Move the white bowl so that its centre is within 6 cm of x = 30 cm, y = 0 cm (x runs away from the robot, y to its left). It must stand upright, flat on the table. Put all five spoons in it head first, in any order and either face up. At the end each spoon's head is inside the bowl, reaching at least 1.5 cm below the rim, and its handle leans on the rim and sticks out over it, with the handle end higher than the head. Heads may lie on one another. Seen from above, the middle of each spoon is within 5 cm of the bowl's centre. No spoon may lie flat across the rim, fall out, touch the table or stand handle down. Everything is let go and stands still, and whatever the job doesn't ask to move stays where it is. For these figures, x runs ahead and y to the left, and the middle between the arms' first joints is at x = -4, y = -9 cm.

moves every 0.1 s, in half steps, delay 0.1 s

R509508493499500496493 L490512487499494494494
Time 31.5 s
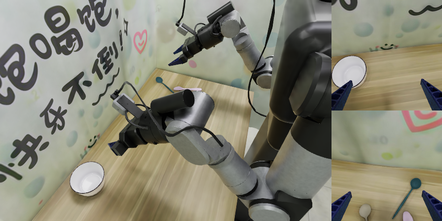C545 R508617451421558520525501597104e609614419 L464621347430559540550501586104e560615296

R516516486499500492493 L482526474499486490494
R532534471496500486477e529496522 L463552446497472480480e463490479
R547546459493500481480e540494529 L450572428500464470482e444486471
R558556452495498474469 L440582415500460468473
R560554450495500474478 L438584413506456467481
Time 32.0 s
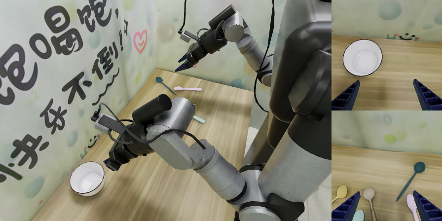C545 R517626443430570518525500597068e614613422 L454636332435572523526493596073e551612294

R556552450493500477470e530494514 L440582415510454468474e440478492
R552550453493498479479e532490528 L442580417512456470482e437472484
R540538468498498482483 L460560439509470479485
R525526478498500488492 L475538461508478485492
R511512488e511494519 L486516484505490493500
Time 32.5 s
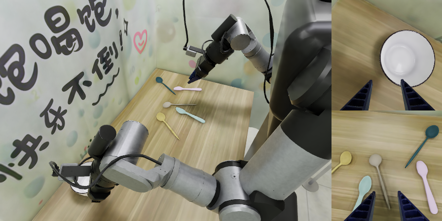C545 R529637434443581515525500597031e619612424 L442653314448585510490482598041e539608293

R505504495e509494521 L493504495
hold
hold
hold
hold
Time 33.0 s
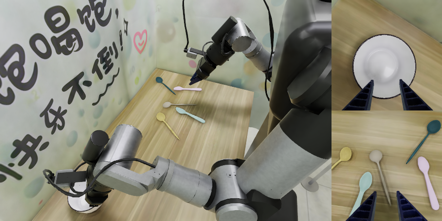C545 R529638433444582515525500597031e620612425 L441654314448585510489482598040e538608294

hold
L506498487500492500500
L513498476500484500500
L523502463500474500500
L530502454500468500500
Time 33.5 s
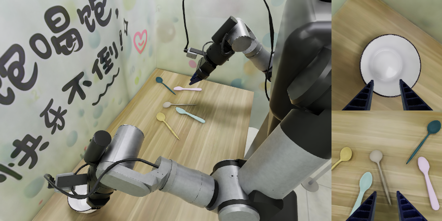C545 R529638433444582514525500597031e620612426 L443653310447585506481481596040e539608293

L527502458500474498500e522506481
L518500469500480498500e513500476
L510500485498490500500
L506502497
L504502499
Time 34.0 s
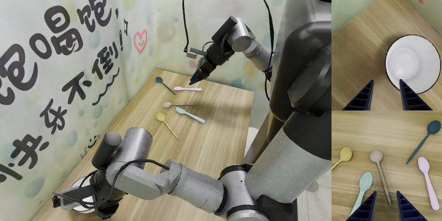C545 R529638433444582514525500597031e620612426 L447653302447585496464481591040e543610291

L502502502
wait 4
L494514499
L488526500
L478544501
L468552502502502498500e479490495
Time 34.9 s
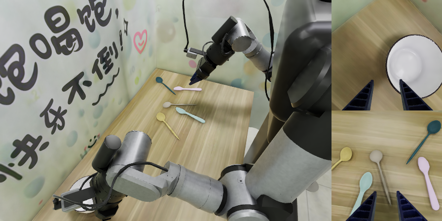C545 R529638433444582514525500597031e620612426 L445657302447585496463481591040e543610291

L478542499e481490490
L485526496
L492512501500500500460
L496502501500500500460
L496498501500500500475
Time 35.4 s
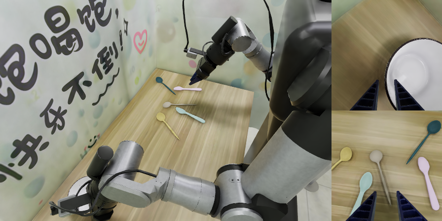C545 R529638433444582514525500597031e620612426 L441665302448585497464481591016e540608291

L498498500500500500495
hold
hold
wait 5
L503490504
L505480505
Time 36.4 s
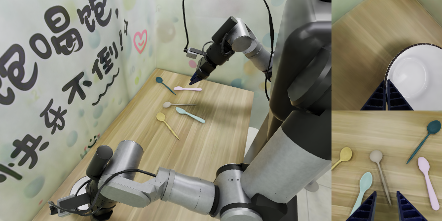C545 R529638433444582514525500597031e620612426 L441665302448585497464481591005e540608291

L517464522500504502496
L531454534500508502496
L550464558501518504496
L564476572501524504496
L578490582502528500496e546512482
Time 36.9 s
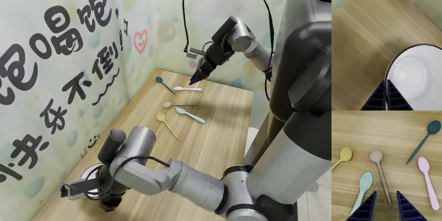C545 R529638433444582514525500597031e620612426 L450657311448585501472482594005e545610291

L578488584502528502496e543508476
L582492582500530502496
L582492586500530502496
L582490586500528502496
L582490588502530502496e522500485
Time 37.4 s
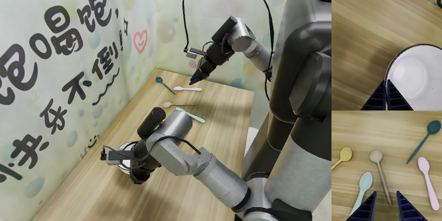C545 R529638433444582514525500597031e620612426 L472655333450585514497482598005e556613289

L577500580502526502496e516498482
L570508573500520502496
L559520565500512502496
L552530556502506500496e516502502
L537536537e505498491
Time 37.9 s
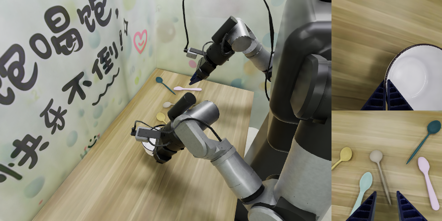C545 R529638433444582514525500597031e620612426 L490658351453585523514481597005e562614289

L521534523
L510522511
L505514505
L499504504e488496487
L499500504e486496488
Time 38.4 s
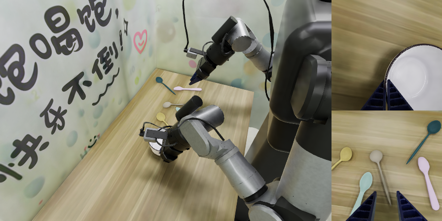C545 R529638433444582514525500597031e620612426 L494665355453585523514481597005e563614288

L499498504
hold
hold
hold
R501512490497504496500 L498498502500500502522
R501526478497510490500 L498498502500500502522
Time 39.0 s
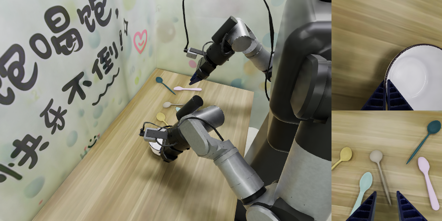C545 R529638433444582515526500597031e619612425 L494665355453585523514481597008e562613286

R506552451493518479500 L506488497500500500515
R507572432488526471500e440506486 L511478494e492494483
R506580423484526468500e438502488 L522458485e495492476
R507580430488526467500 L528442480
R505558445489520477500 L507444463499498504500
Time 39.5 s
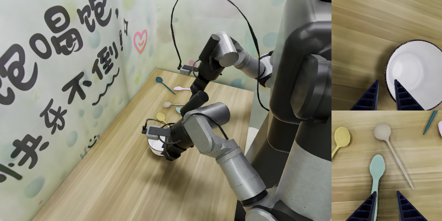C545 R530654419466593516546502589031e608613421 L498658353453585523514482597026e561612283

R507538463492512485500e467488537 L482454444495496507500
R504518487497506492500e474484564 L453470424489494512500
R501504506 L430482413488492514500
L421488406488490514500
Re490490528 L418490402488490514500
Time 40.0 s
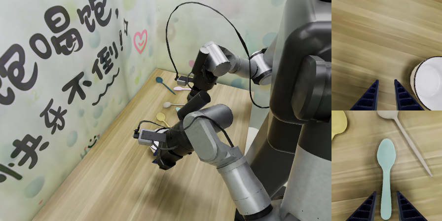C545 R531660413476596514553501585031e602612424 L487649336445582515511489599026e559608275

Re489486538 L425492407487490512500
L428492411487490512500
L449494436491492509500
L468498456495494505500e503498496
Re488486532 L485500478e504502501
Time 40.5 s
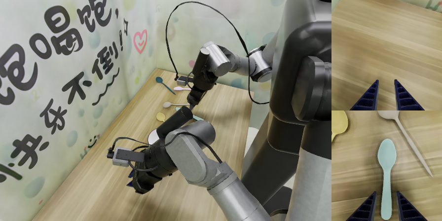C545 R531660413476596514553501585031e601611427 L470646317436577504505499600026e556604267

Re488486530 L497502490
hold
hold
hold
hold
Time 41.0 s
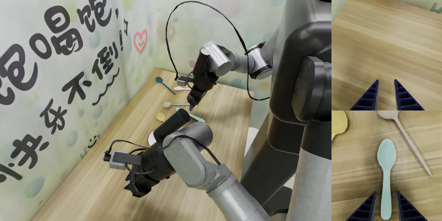C545 R531660413476596514553501585031e600609430 L469646315436577503504500600026e556604267

hold
hold
hold
hold
R498516500
R498530500500502498500
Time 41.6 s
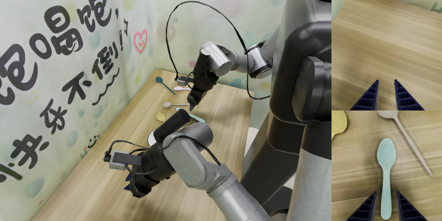C545 R531661413476596513553501585031e600609431 L469647315436577503504500600026e556604267

R502548502
R500560500e505498507
R504548499e502496512
R502528502
R500512500500500500470
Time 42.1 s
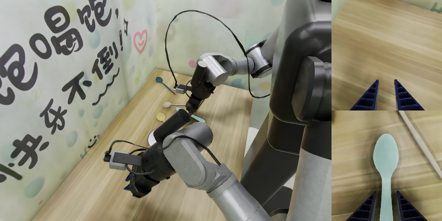C545 R531672413477596514554501584031e601609432 L469647315436577503504500600026e556604267

R502504500500502500470
R502502498500502498484
R502502500500500498488
R502502500500500500488
R502502500500500500488
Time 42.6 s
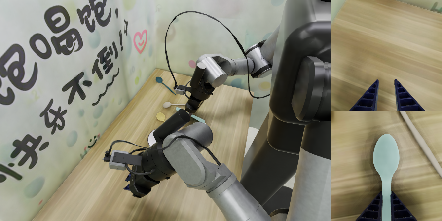C545 R530673413477596514554501584013e600609432 L469647315436577503504500600026e556604267

hold
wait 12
R502490498
R501478494
R488454473494504501490
R478438457488508502490
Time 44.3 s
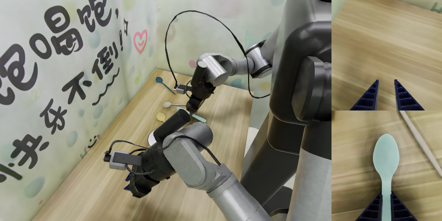C545 R531670412478597513555501584013e599609431 L469647315436577503504500600026e556604267

R462436430482514504490e448492487
R456442411476520505490e441490480
R454446399473520506490
R456450397470522504490
R456454395467524498490e450490458
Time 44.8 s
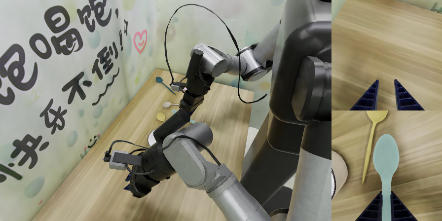C545 R522656390477597497567519571013e588608424 L469647315436577503504500600026e556604267

R454456395463524497490e451484466
R453458401466520499490
R474478445480512499490e478490487 Le500500500
R475478447480512499490
R475480451482512500490
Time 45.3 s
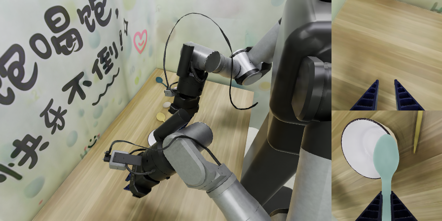C545 R513647366477593473580534549013e579606416 L469647315436577503504500600026e556604267

R480480454484510500490
R489492481492506499490e488490516
R495496495e489490524
R497498506
hold
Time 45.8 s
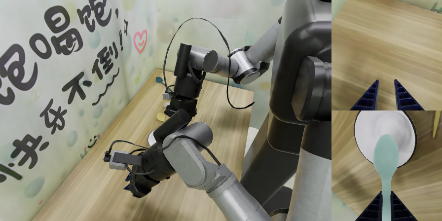C545 R510644360476591467582538543013e577604415 L469647315436577503504500600026e556604267

hold
hold
hold
R496510503496500497490
R495522505491500493490
R490542513482502484490
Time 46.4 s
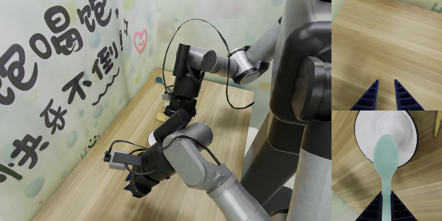C545 R510645360477591465582538543013e576604416 L469647315436577503504500600026e556604267

R488558518475502477490e487484538
R487560522477504477490e480478543
R489554524481502482490
R494534513486500488490
R495520509491502491490
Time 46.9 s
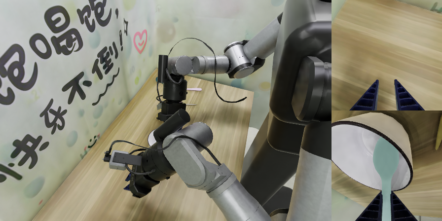C545 R507659364492584446588531535013e573601422 L469647315436577503504500600026e556604267

R496508499496502497514e489486520
R498506500500502498510e492486527
R501506504502498502507
R502504502
hold
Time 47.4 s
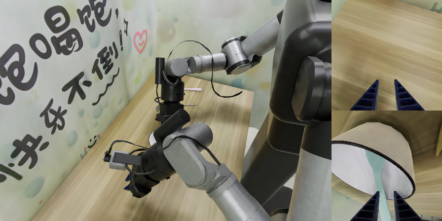C545 R506660364492583445589531534023e571598424 L469647315436577503504500600026e556604267

hold
hold
R501488506506498499500
R502472512514498500500
R493458541533494506500
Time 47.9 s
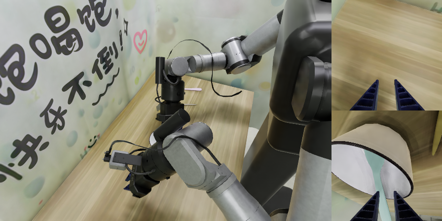C545 R507658365493585447589529535023e570597425 L469647315436577503504500600026e556604267

R493452568550490509500
R488466592564490512500e456440534
R488486609572492511500e453436526
R489518600568496509500
R492542578560500508500
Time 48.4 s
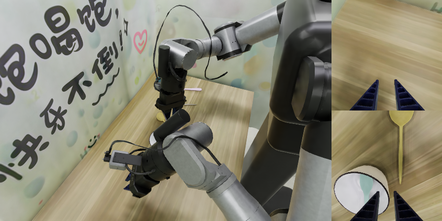C545 R504653389487599502585510551023e561587430 L469647315436577503504500600026e556604267

R500548548541500503500
R499538526522500501500e486488486
R498520512510502503500e490486499
R497504506
hold
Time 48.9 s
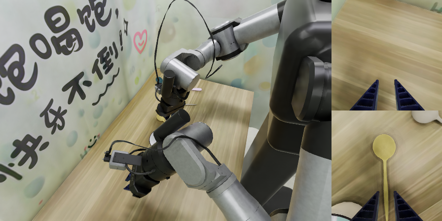C545 R505661396486596523586500552023e558584427 L469647315436577503504500600026e556604267

hold
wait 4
R498514500
R496528501500498500500
R498546502
R498558502500498498500
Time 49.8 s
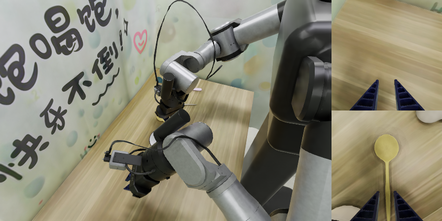C545 R503665396485596523585501552023e558585426 L469647315436577503504500600026e556604267

R503546504
R503528504
R502512502500500500478e496496503
R502504502500500500478e497494506
R499498504500498502491
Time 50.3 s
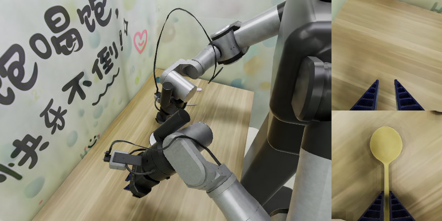C545 R504673396486596522585501553008e559587423 L469647315436577503504500600026e556604267

R500500500500500500494
R500502502500500500494
R500500500500500500494
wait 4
R500484500
R500466500
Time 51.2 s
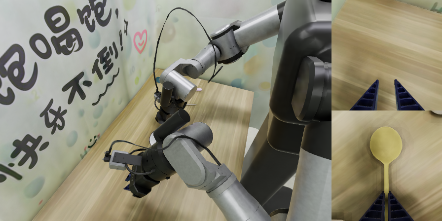C545 R504672396485596522585501553006e559586424 L469647315436577503504500600026e556604267

R497430494
R496404488
R490402459491504505494
R489414435483508506494
R491440400474510505494e478472485
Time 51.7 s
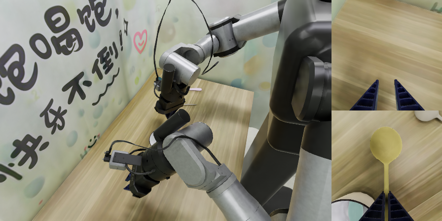C545 R503653391485597519586504550006e556581426 L469647315436577503504500600026e556604267

R488460377468512504494e478480471
R487478375466512503494
R490486378464514501494
R494492410472510502494
R496496440482506500494
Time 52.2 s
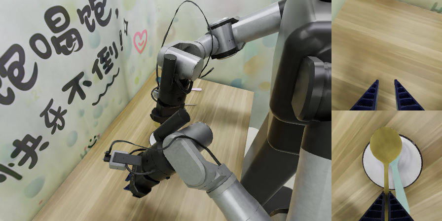C545 R501645361483598492591519537006e553579419 L469647315436577503504500600026e556604267

R498498472492504501494e494490499
R499498490e493486505
R497500504
hold
hold
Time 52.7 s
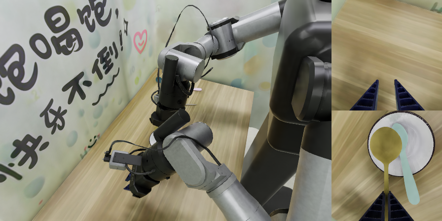C545 R501645356482598487592521534006e553579419 L469647315436577503504500600026e556604267

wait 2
R500516502491500495494
R501532506485500492494
R500556516476502487494
R500568514468502484494
R498556518476506487494
R498534512485504492494
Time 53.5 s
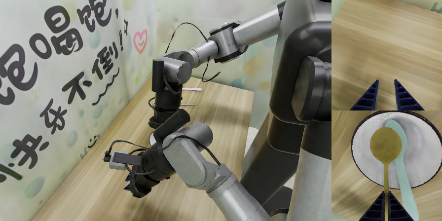C545 R501656358491594468593519531006e556584422 L469647315436577503504500600026e556604267

R498514502492502497514e497492506
R500506500498502498510e493486507
R499502504502498502506
hold
hold
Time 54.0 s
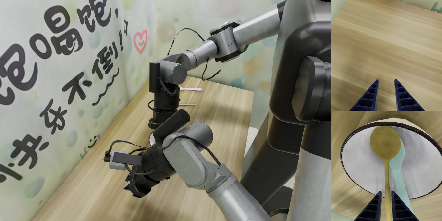C545 R501659359493593463594519529016e557584424 L469647315436577503504500600026e556604267

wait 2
R499488510506498499500
R501474520510496501500
R497462555514492502500
R501460585518490502500
R499468611519492504505
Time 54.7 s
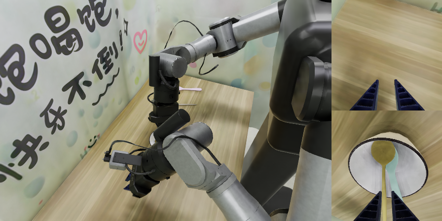C545 R501653370494596473592516535016e557580429 L469647315436577503504500600026e556604267

R502478621517490504505
R503492629518492502505
R503498625518492502500
R503508627518492502500
R503516629519492504500
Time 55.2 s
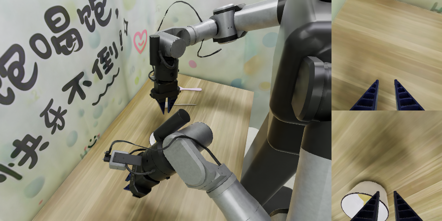C545 R501650400493599487589512544022e560574442 L469647315436577503504500600026e556604267

R505520628519492504500
R505520628519492504500e530506530
R505520628519494504500e530508526
R507520626516496502500
R503520629519494504500
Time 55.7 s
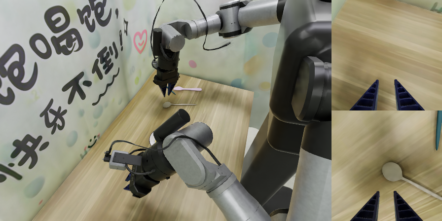C545 R502656437489599505584506554022e568573452 L469647315436577503504500600026e556604267

R505520630519494506500
R507520624517496504500
R506520620517496504500
R503514586513498504500
R506510558508500501500e510510503
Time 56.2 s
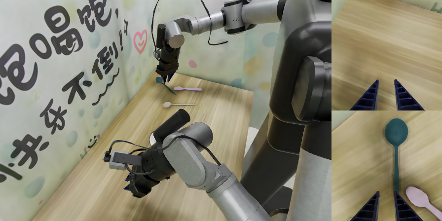C545 R503660467484597520581501559022e573572456 L469647315436577503504500600026e556604267

R501504524e504510497
R503502504
hold
hold
R498516498
R496530501
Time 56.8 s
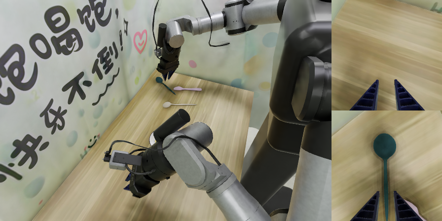C545 R502661470484596521581500559023e573574456 L469647315436577503504500600026e556604267

R497546504
R497556506500500500500
R501546504
R504528503
R500512502500500500477
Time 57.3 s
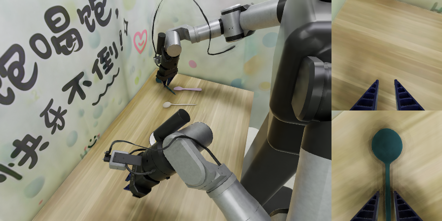C545 R501672471484596521580501559023e570578451 L469647315436577503504500600026e556604267

R500504500500500500477
R500502498500500500491
R500502498500500500495
R500502498500500500495
R500500498500500500495
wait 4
R501488496
R501476492
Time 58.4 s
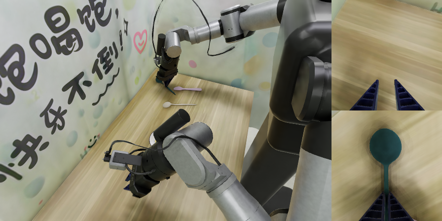C545 R502672470484596521580501559006e570578451 L469647315436577503504500600026e556604267

R500460472
R499450448498500502495
R497458414494500503495
R500470395492502503495
R500476381492500503495
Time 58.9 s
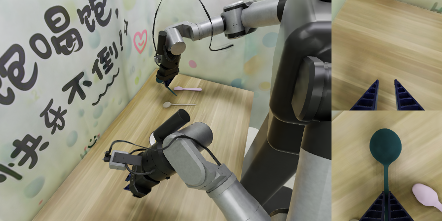C545 R502663456484597519582503557006e572576454 L469647315436577503504500600026e556604267

R502478379492500501495
R500480377492502501495e488526469
R498478379492502503495e485530464
R500478377490504503495
R500478381492504503495
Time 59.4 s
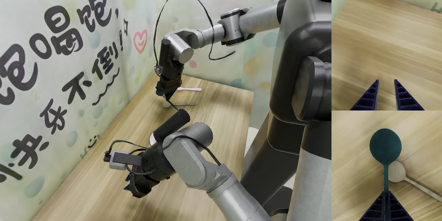C545 R503658420483598511584509554006e569582446 L469647315436577503504500600026e556604267

R498476379492502503495
R500478381492502503495
R498476381490504503495
R498474381488504502495
R498470383486502500495
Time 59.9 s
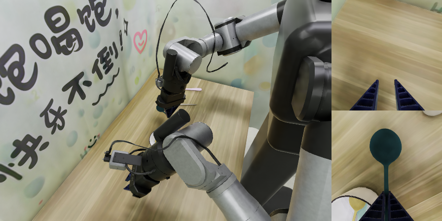C545 R504653388481598502586515549006e562585433 L469647315436577503504500600026e556604267

R499470385484504498495
R499472389483506496495
R498472395483504496495
R496478428488504500495e476478473
R496486454492504501495e481472492
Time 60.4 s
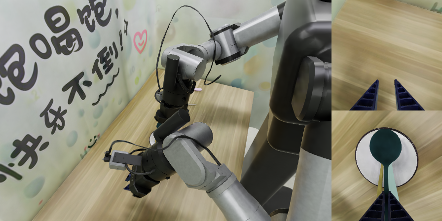C545 R505647361484598489588519544006e556585420 L469647315436577503504500600026e556604267

R494494487
R496498499
R496498503
hold
R496498503
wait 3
R497514504493500495495
R495530507487500492495
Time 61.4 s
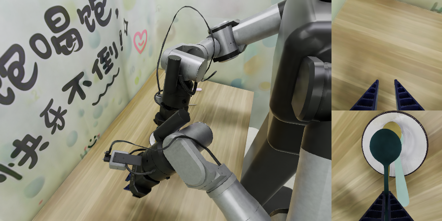C545 R504646357484598486588521543006e554582419 L469647315436577503504500600026e556604267

R494550515478502487495
R494562515469502482495
R494550519478504485495e508506511
R498532512489504491495e499494506
R497514506496500497514
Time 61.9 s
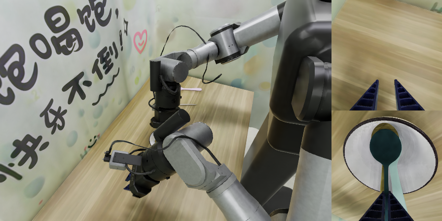C545 R502657360495594466590519539006e557585422 L469647315436577503504500600026e556604267

R501508504500500498510
R500502500500500500506
hold
hold
hold
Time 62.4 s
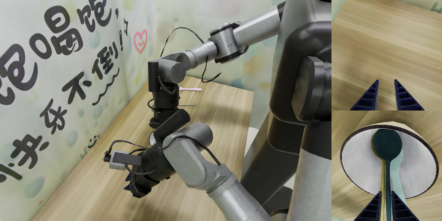C545 R502658360496594466591518538016e557584422 L469647315436577503504500600026e556604267

R503490506502492500500
R504478514506484499500
R506466546510470501500
R512462571512458502500
R515472597512456502506
R520480606512456502506
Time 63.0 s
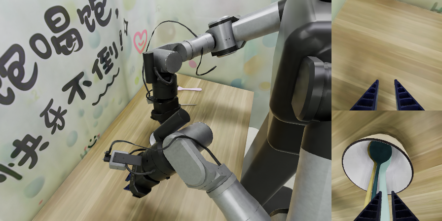C545 R505652371503596472577515562017e555579426 L469647315436577503504500600026e556604267

R524496616515456504505
R523506612513454504500
R525518612513454504500
R525526612513454506500
R527530611513452508500
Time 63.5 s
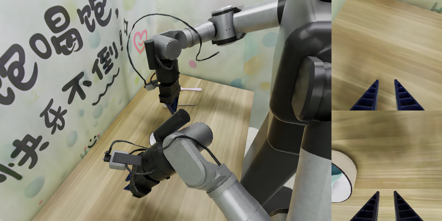C545 R511653403507599488537508592023e560575440 L469647315436577503504500600026e556604267

R527530611511454509500
R526528603509456509500
R523526598509460509500
R517520568507472507500
R512514545504482503500
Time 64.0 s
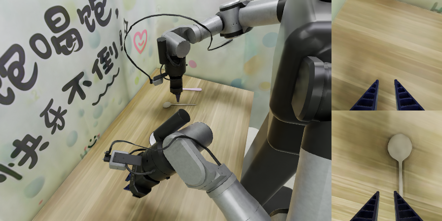C545 R517660429501600499500501600023e569574452 L469647315436577503504500600026e556604267

R507506519500490502500
R503502508
hold
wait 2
R502514500
R504528501500502500500
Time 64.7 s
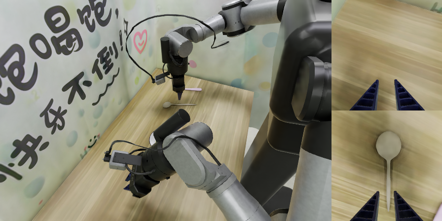C545 R517661431500600499496501600023e571574454 L469647315436577503504500600026e556604267

R509546505
R507558505
R506546503
R504528503
R500512502502502500477
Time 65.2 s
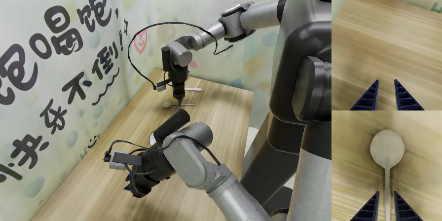C545 R518672432500600499497501600023e571578452 L469647315436577503504500600026e556604267

R502506502502502498477
R502502500500500498491
R502500502500500500495
R502500502500500500495
R500500502500500500495
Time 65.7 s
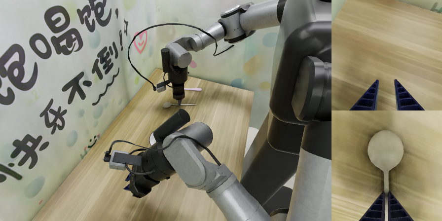C545 R518673432501600499497501600006e571579451 L469647315436577503504500600026e556604267

R500500500
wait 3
R500488498
R499476494
R492454471498510498495
R489440449496520499495
R479442418492534499495
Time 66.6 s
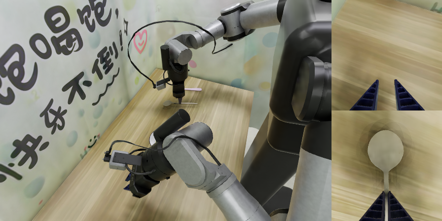C545 R518666428502600499504501600006e570577451 L469647315436577503504500600026e556604267

R478450396490544497495
R476452384488548498495
R476454384488550498495
R476456382488550498495e476518453
R478458382486550498495e479520452
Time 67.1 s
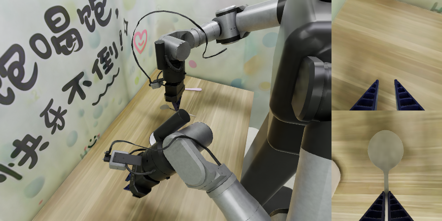C545 R512653398501599487551510585006e562578442 L469647315436577503504500600026e556604267

R480470380484548498495
R478478380483548496495
R478484382481546496495
R477488390482542498495
R485492421486530498495
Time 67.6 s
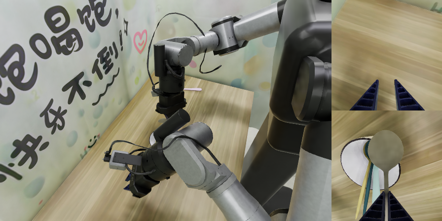C545 R507648370496596474581518555006e558582431 L469647315436577503504500600026e556604267

R491494449490520499495
R495498478496510501495
R501498490
hold
hold
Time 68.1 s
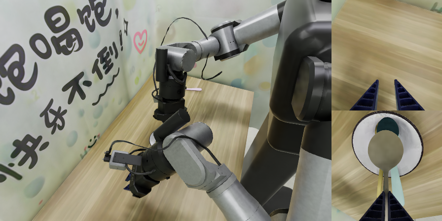C545 R506647360493595469588521544006e558585426 L469647315436577503504500600026e556604267

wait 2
R498510502494500497495
R497522504489500493495
R497540510482502488495
R497548508476502485495
R497540510482504488495
R497524506489504493495
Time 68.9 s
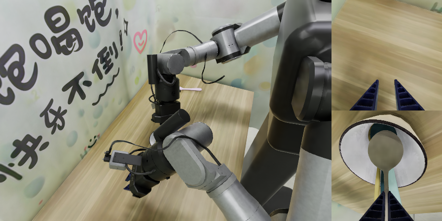C545 R505655362500590456589520542006e559587425 L469647315436577503504500600026e556604267

R498510500496500497514e495490505
R500506502500500498510e493486509
R499502504502500502506
hold
hold
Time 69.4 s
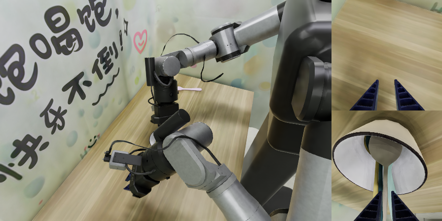C545 R505657362502589454589519540016e559585425 L469647315436577503504500600026e556604267

hold
hold
R504490514502492500500
R507480523504484499500
R511472553508476501505
R519468580510468501505
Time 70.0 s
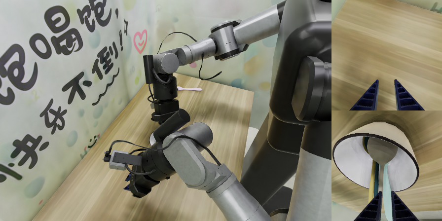C545 R507654368507590457584518551017e558583428 L469647315436577503504500600026e556604267

R522474604512468500509
R525480612510472503506
R530492617510472503506
R532500615510470501500
R532510615510470501500
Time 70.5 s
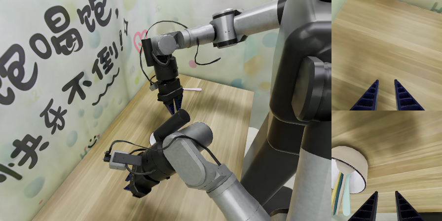C545 R513650395515594468567514573028e559577438 L469647315436577503504500600026e556604267

R530516617510470503500
R532520617511470505500
R534522617511470505500
R533520615511470505500
R532520615509470505500
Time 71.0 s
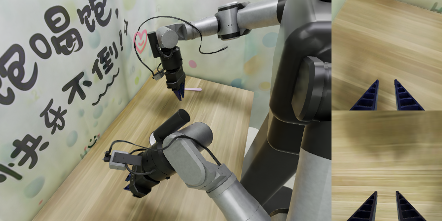C545 R521654425519597482542508590029e566574449 L469647315436577503504500600026e556604267

R530520615509470505500
R532520617509472505500
R531520611509474507500
R530520605509476507500
R522514572504480503500
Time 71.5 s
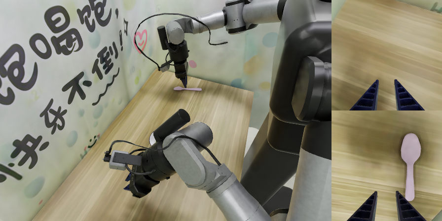C545 R528660456516599495516502599029e574572458 L469647315436577503504500600026e556604267

R514508547502488502500
R505504522
R503502508
hold
hold
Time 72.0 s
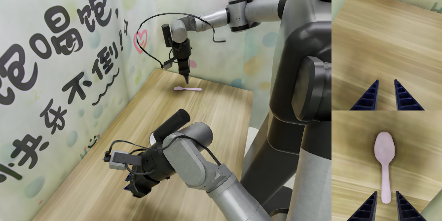C545 R531661464515599498508501600029e578572460 L469647315436577503504500600026e556604267

R501516496
R505530495
R511546494
R510556497
R508544497
R506526499
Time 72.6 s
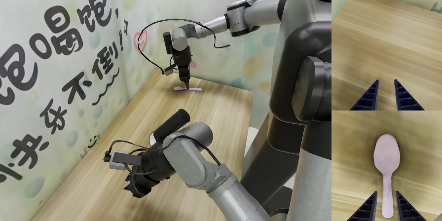C545 R532671463515599498508501600029e577575458 L469647315436577503504500600026e556604267

R500512500500502502471
R502504500500500500471
R501502496500500500486
R501502496500500500489
R501502496500500500489
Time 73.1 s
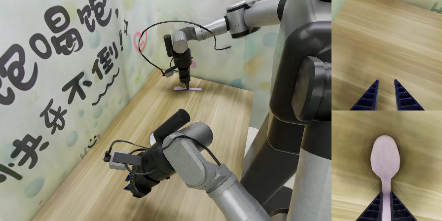C545 R532673464514599499508500600012e577577457 L469647315436577503504500600026e556604267

R502502498500500500489
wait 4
R501490496
R499478492
R488458471498508498490
R477444451498514500490
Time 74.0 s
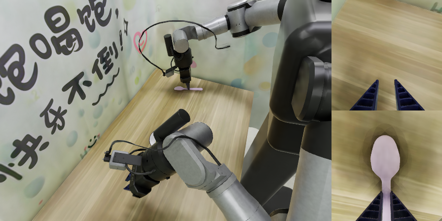C545 R533670461515599498510501600012e578576458 L469647315436577503504500600026e556604267

R463446422496524501490
R461454402494532499490
R455460389492534499490
R457462389492536501490
R457464387492538501490
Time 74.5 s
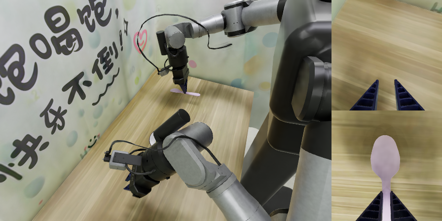C545 R525659438515598489537505593012e572575455 L469647315436577503504500600026e556604267

R457464387492536501490
R457462387492536501490
R459462386492538501490
R457462387492538503490
R457462387491536505490
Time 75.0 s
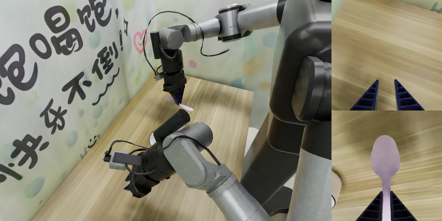C545 R514650405508597476572511569012e565577446 L469647315436577503504500600026e556604267

R457468387490536503490
R457476387490536503490
R456488385488536502490
R458496385486536502490e486530439
R459500390486536502490e490530441
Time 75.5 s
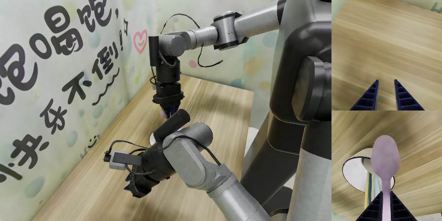C545 R505647378498594467589517542012e560580436 L469647315436577503504500600026e556604267

R464502394484536500490
R472502427490524501490
R484502454494514501490
R489500481498508500490
R495498495
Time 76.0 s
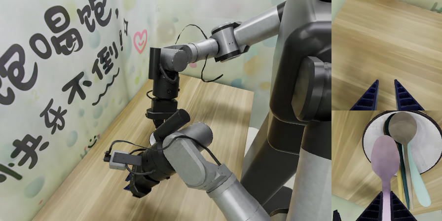C545 R498647358489591459596520519012e558585425 L469647315436577503504500600026e556604267

R496498503
R496496503
R496496503
R496496503
R496496503
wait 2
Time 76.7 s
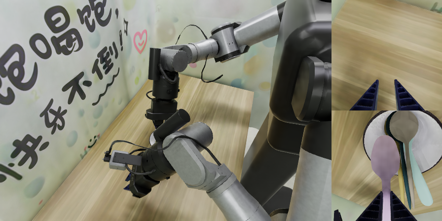C545 R497647358489591459596520518012e558585425 L469647315436577503504500600026e556604267

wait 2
R498510502494500499490
R499520504488500498490
R499538508479502495490
R497546510473502494490
R499540510479504493490
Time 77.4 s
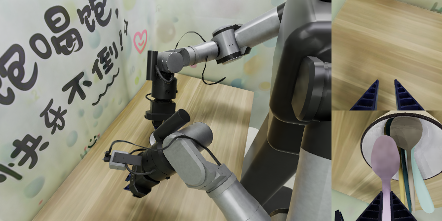C545 R497652359490586449596521517012e560587425 L469647315436577503504500600026e556604267

R499524506487504494490e498496498
R498510498494500497514e492490503
R499510504500500500510
R500504500500500500507
hold
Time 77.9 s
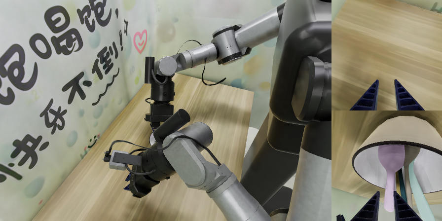C545 R496656360492581442597519514022e560588425 L469647315436577503504500600026e556604267

hold
hold
R504482497504498499500
R506462499506498497500
R516430496521490491540
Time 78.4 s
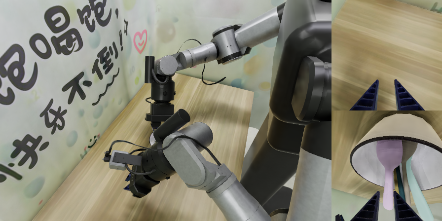C545 R497654360494582443597517514022e559586425 L469647315436577503504500600026e556604267

R529410494536486485540
R524420487533484490540
R525450489527488490540
R514478496515496494534
R500492498504498499518e492482497
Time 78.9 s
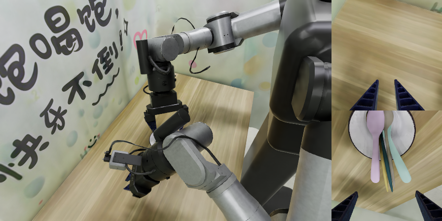C545 R504638358508593465597502526091e551574421 L469647315436577503504500600026e556604267

R501502504500500498505e497490504
R497502504
hold
hold
hold
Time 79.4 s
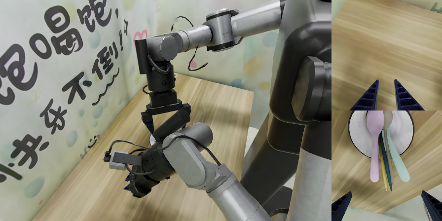C545 R504637358509594466596501526103e550572421 L469647315436577503504500600026e556604267

hold
hold
hold
hold
hold
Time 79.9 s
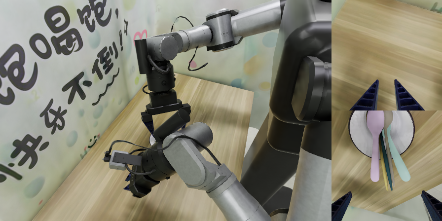C545 R504637358509594466597501526103e550572421 L469647315436577503504500600026e556604267

hold
hold
hold
hold
hold
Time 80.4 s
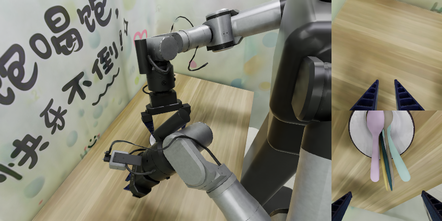C545 R504637358509594466597501526103e550572421 L469647315436577503504500600026e556604267

done
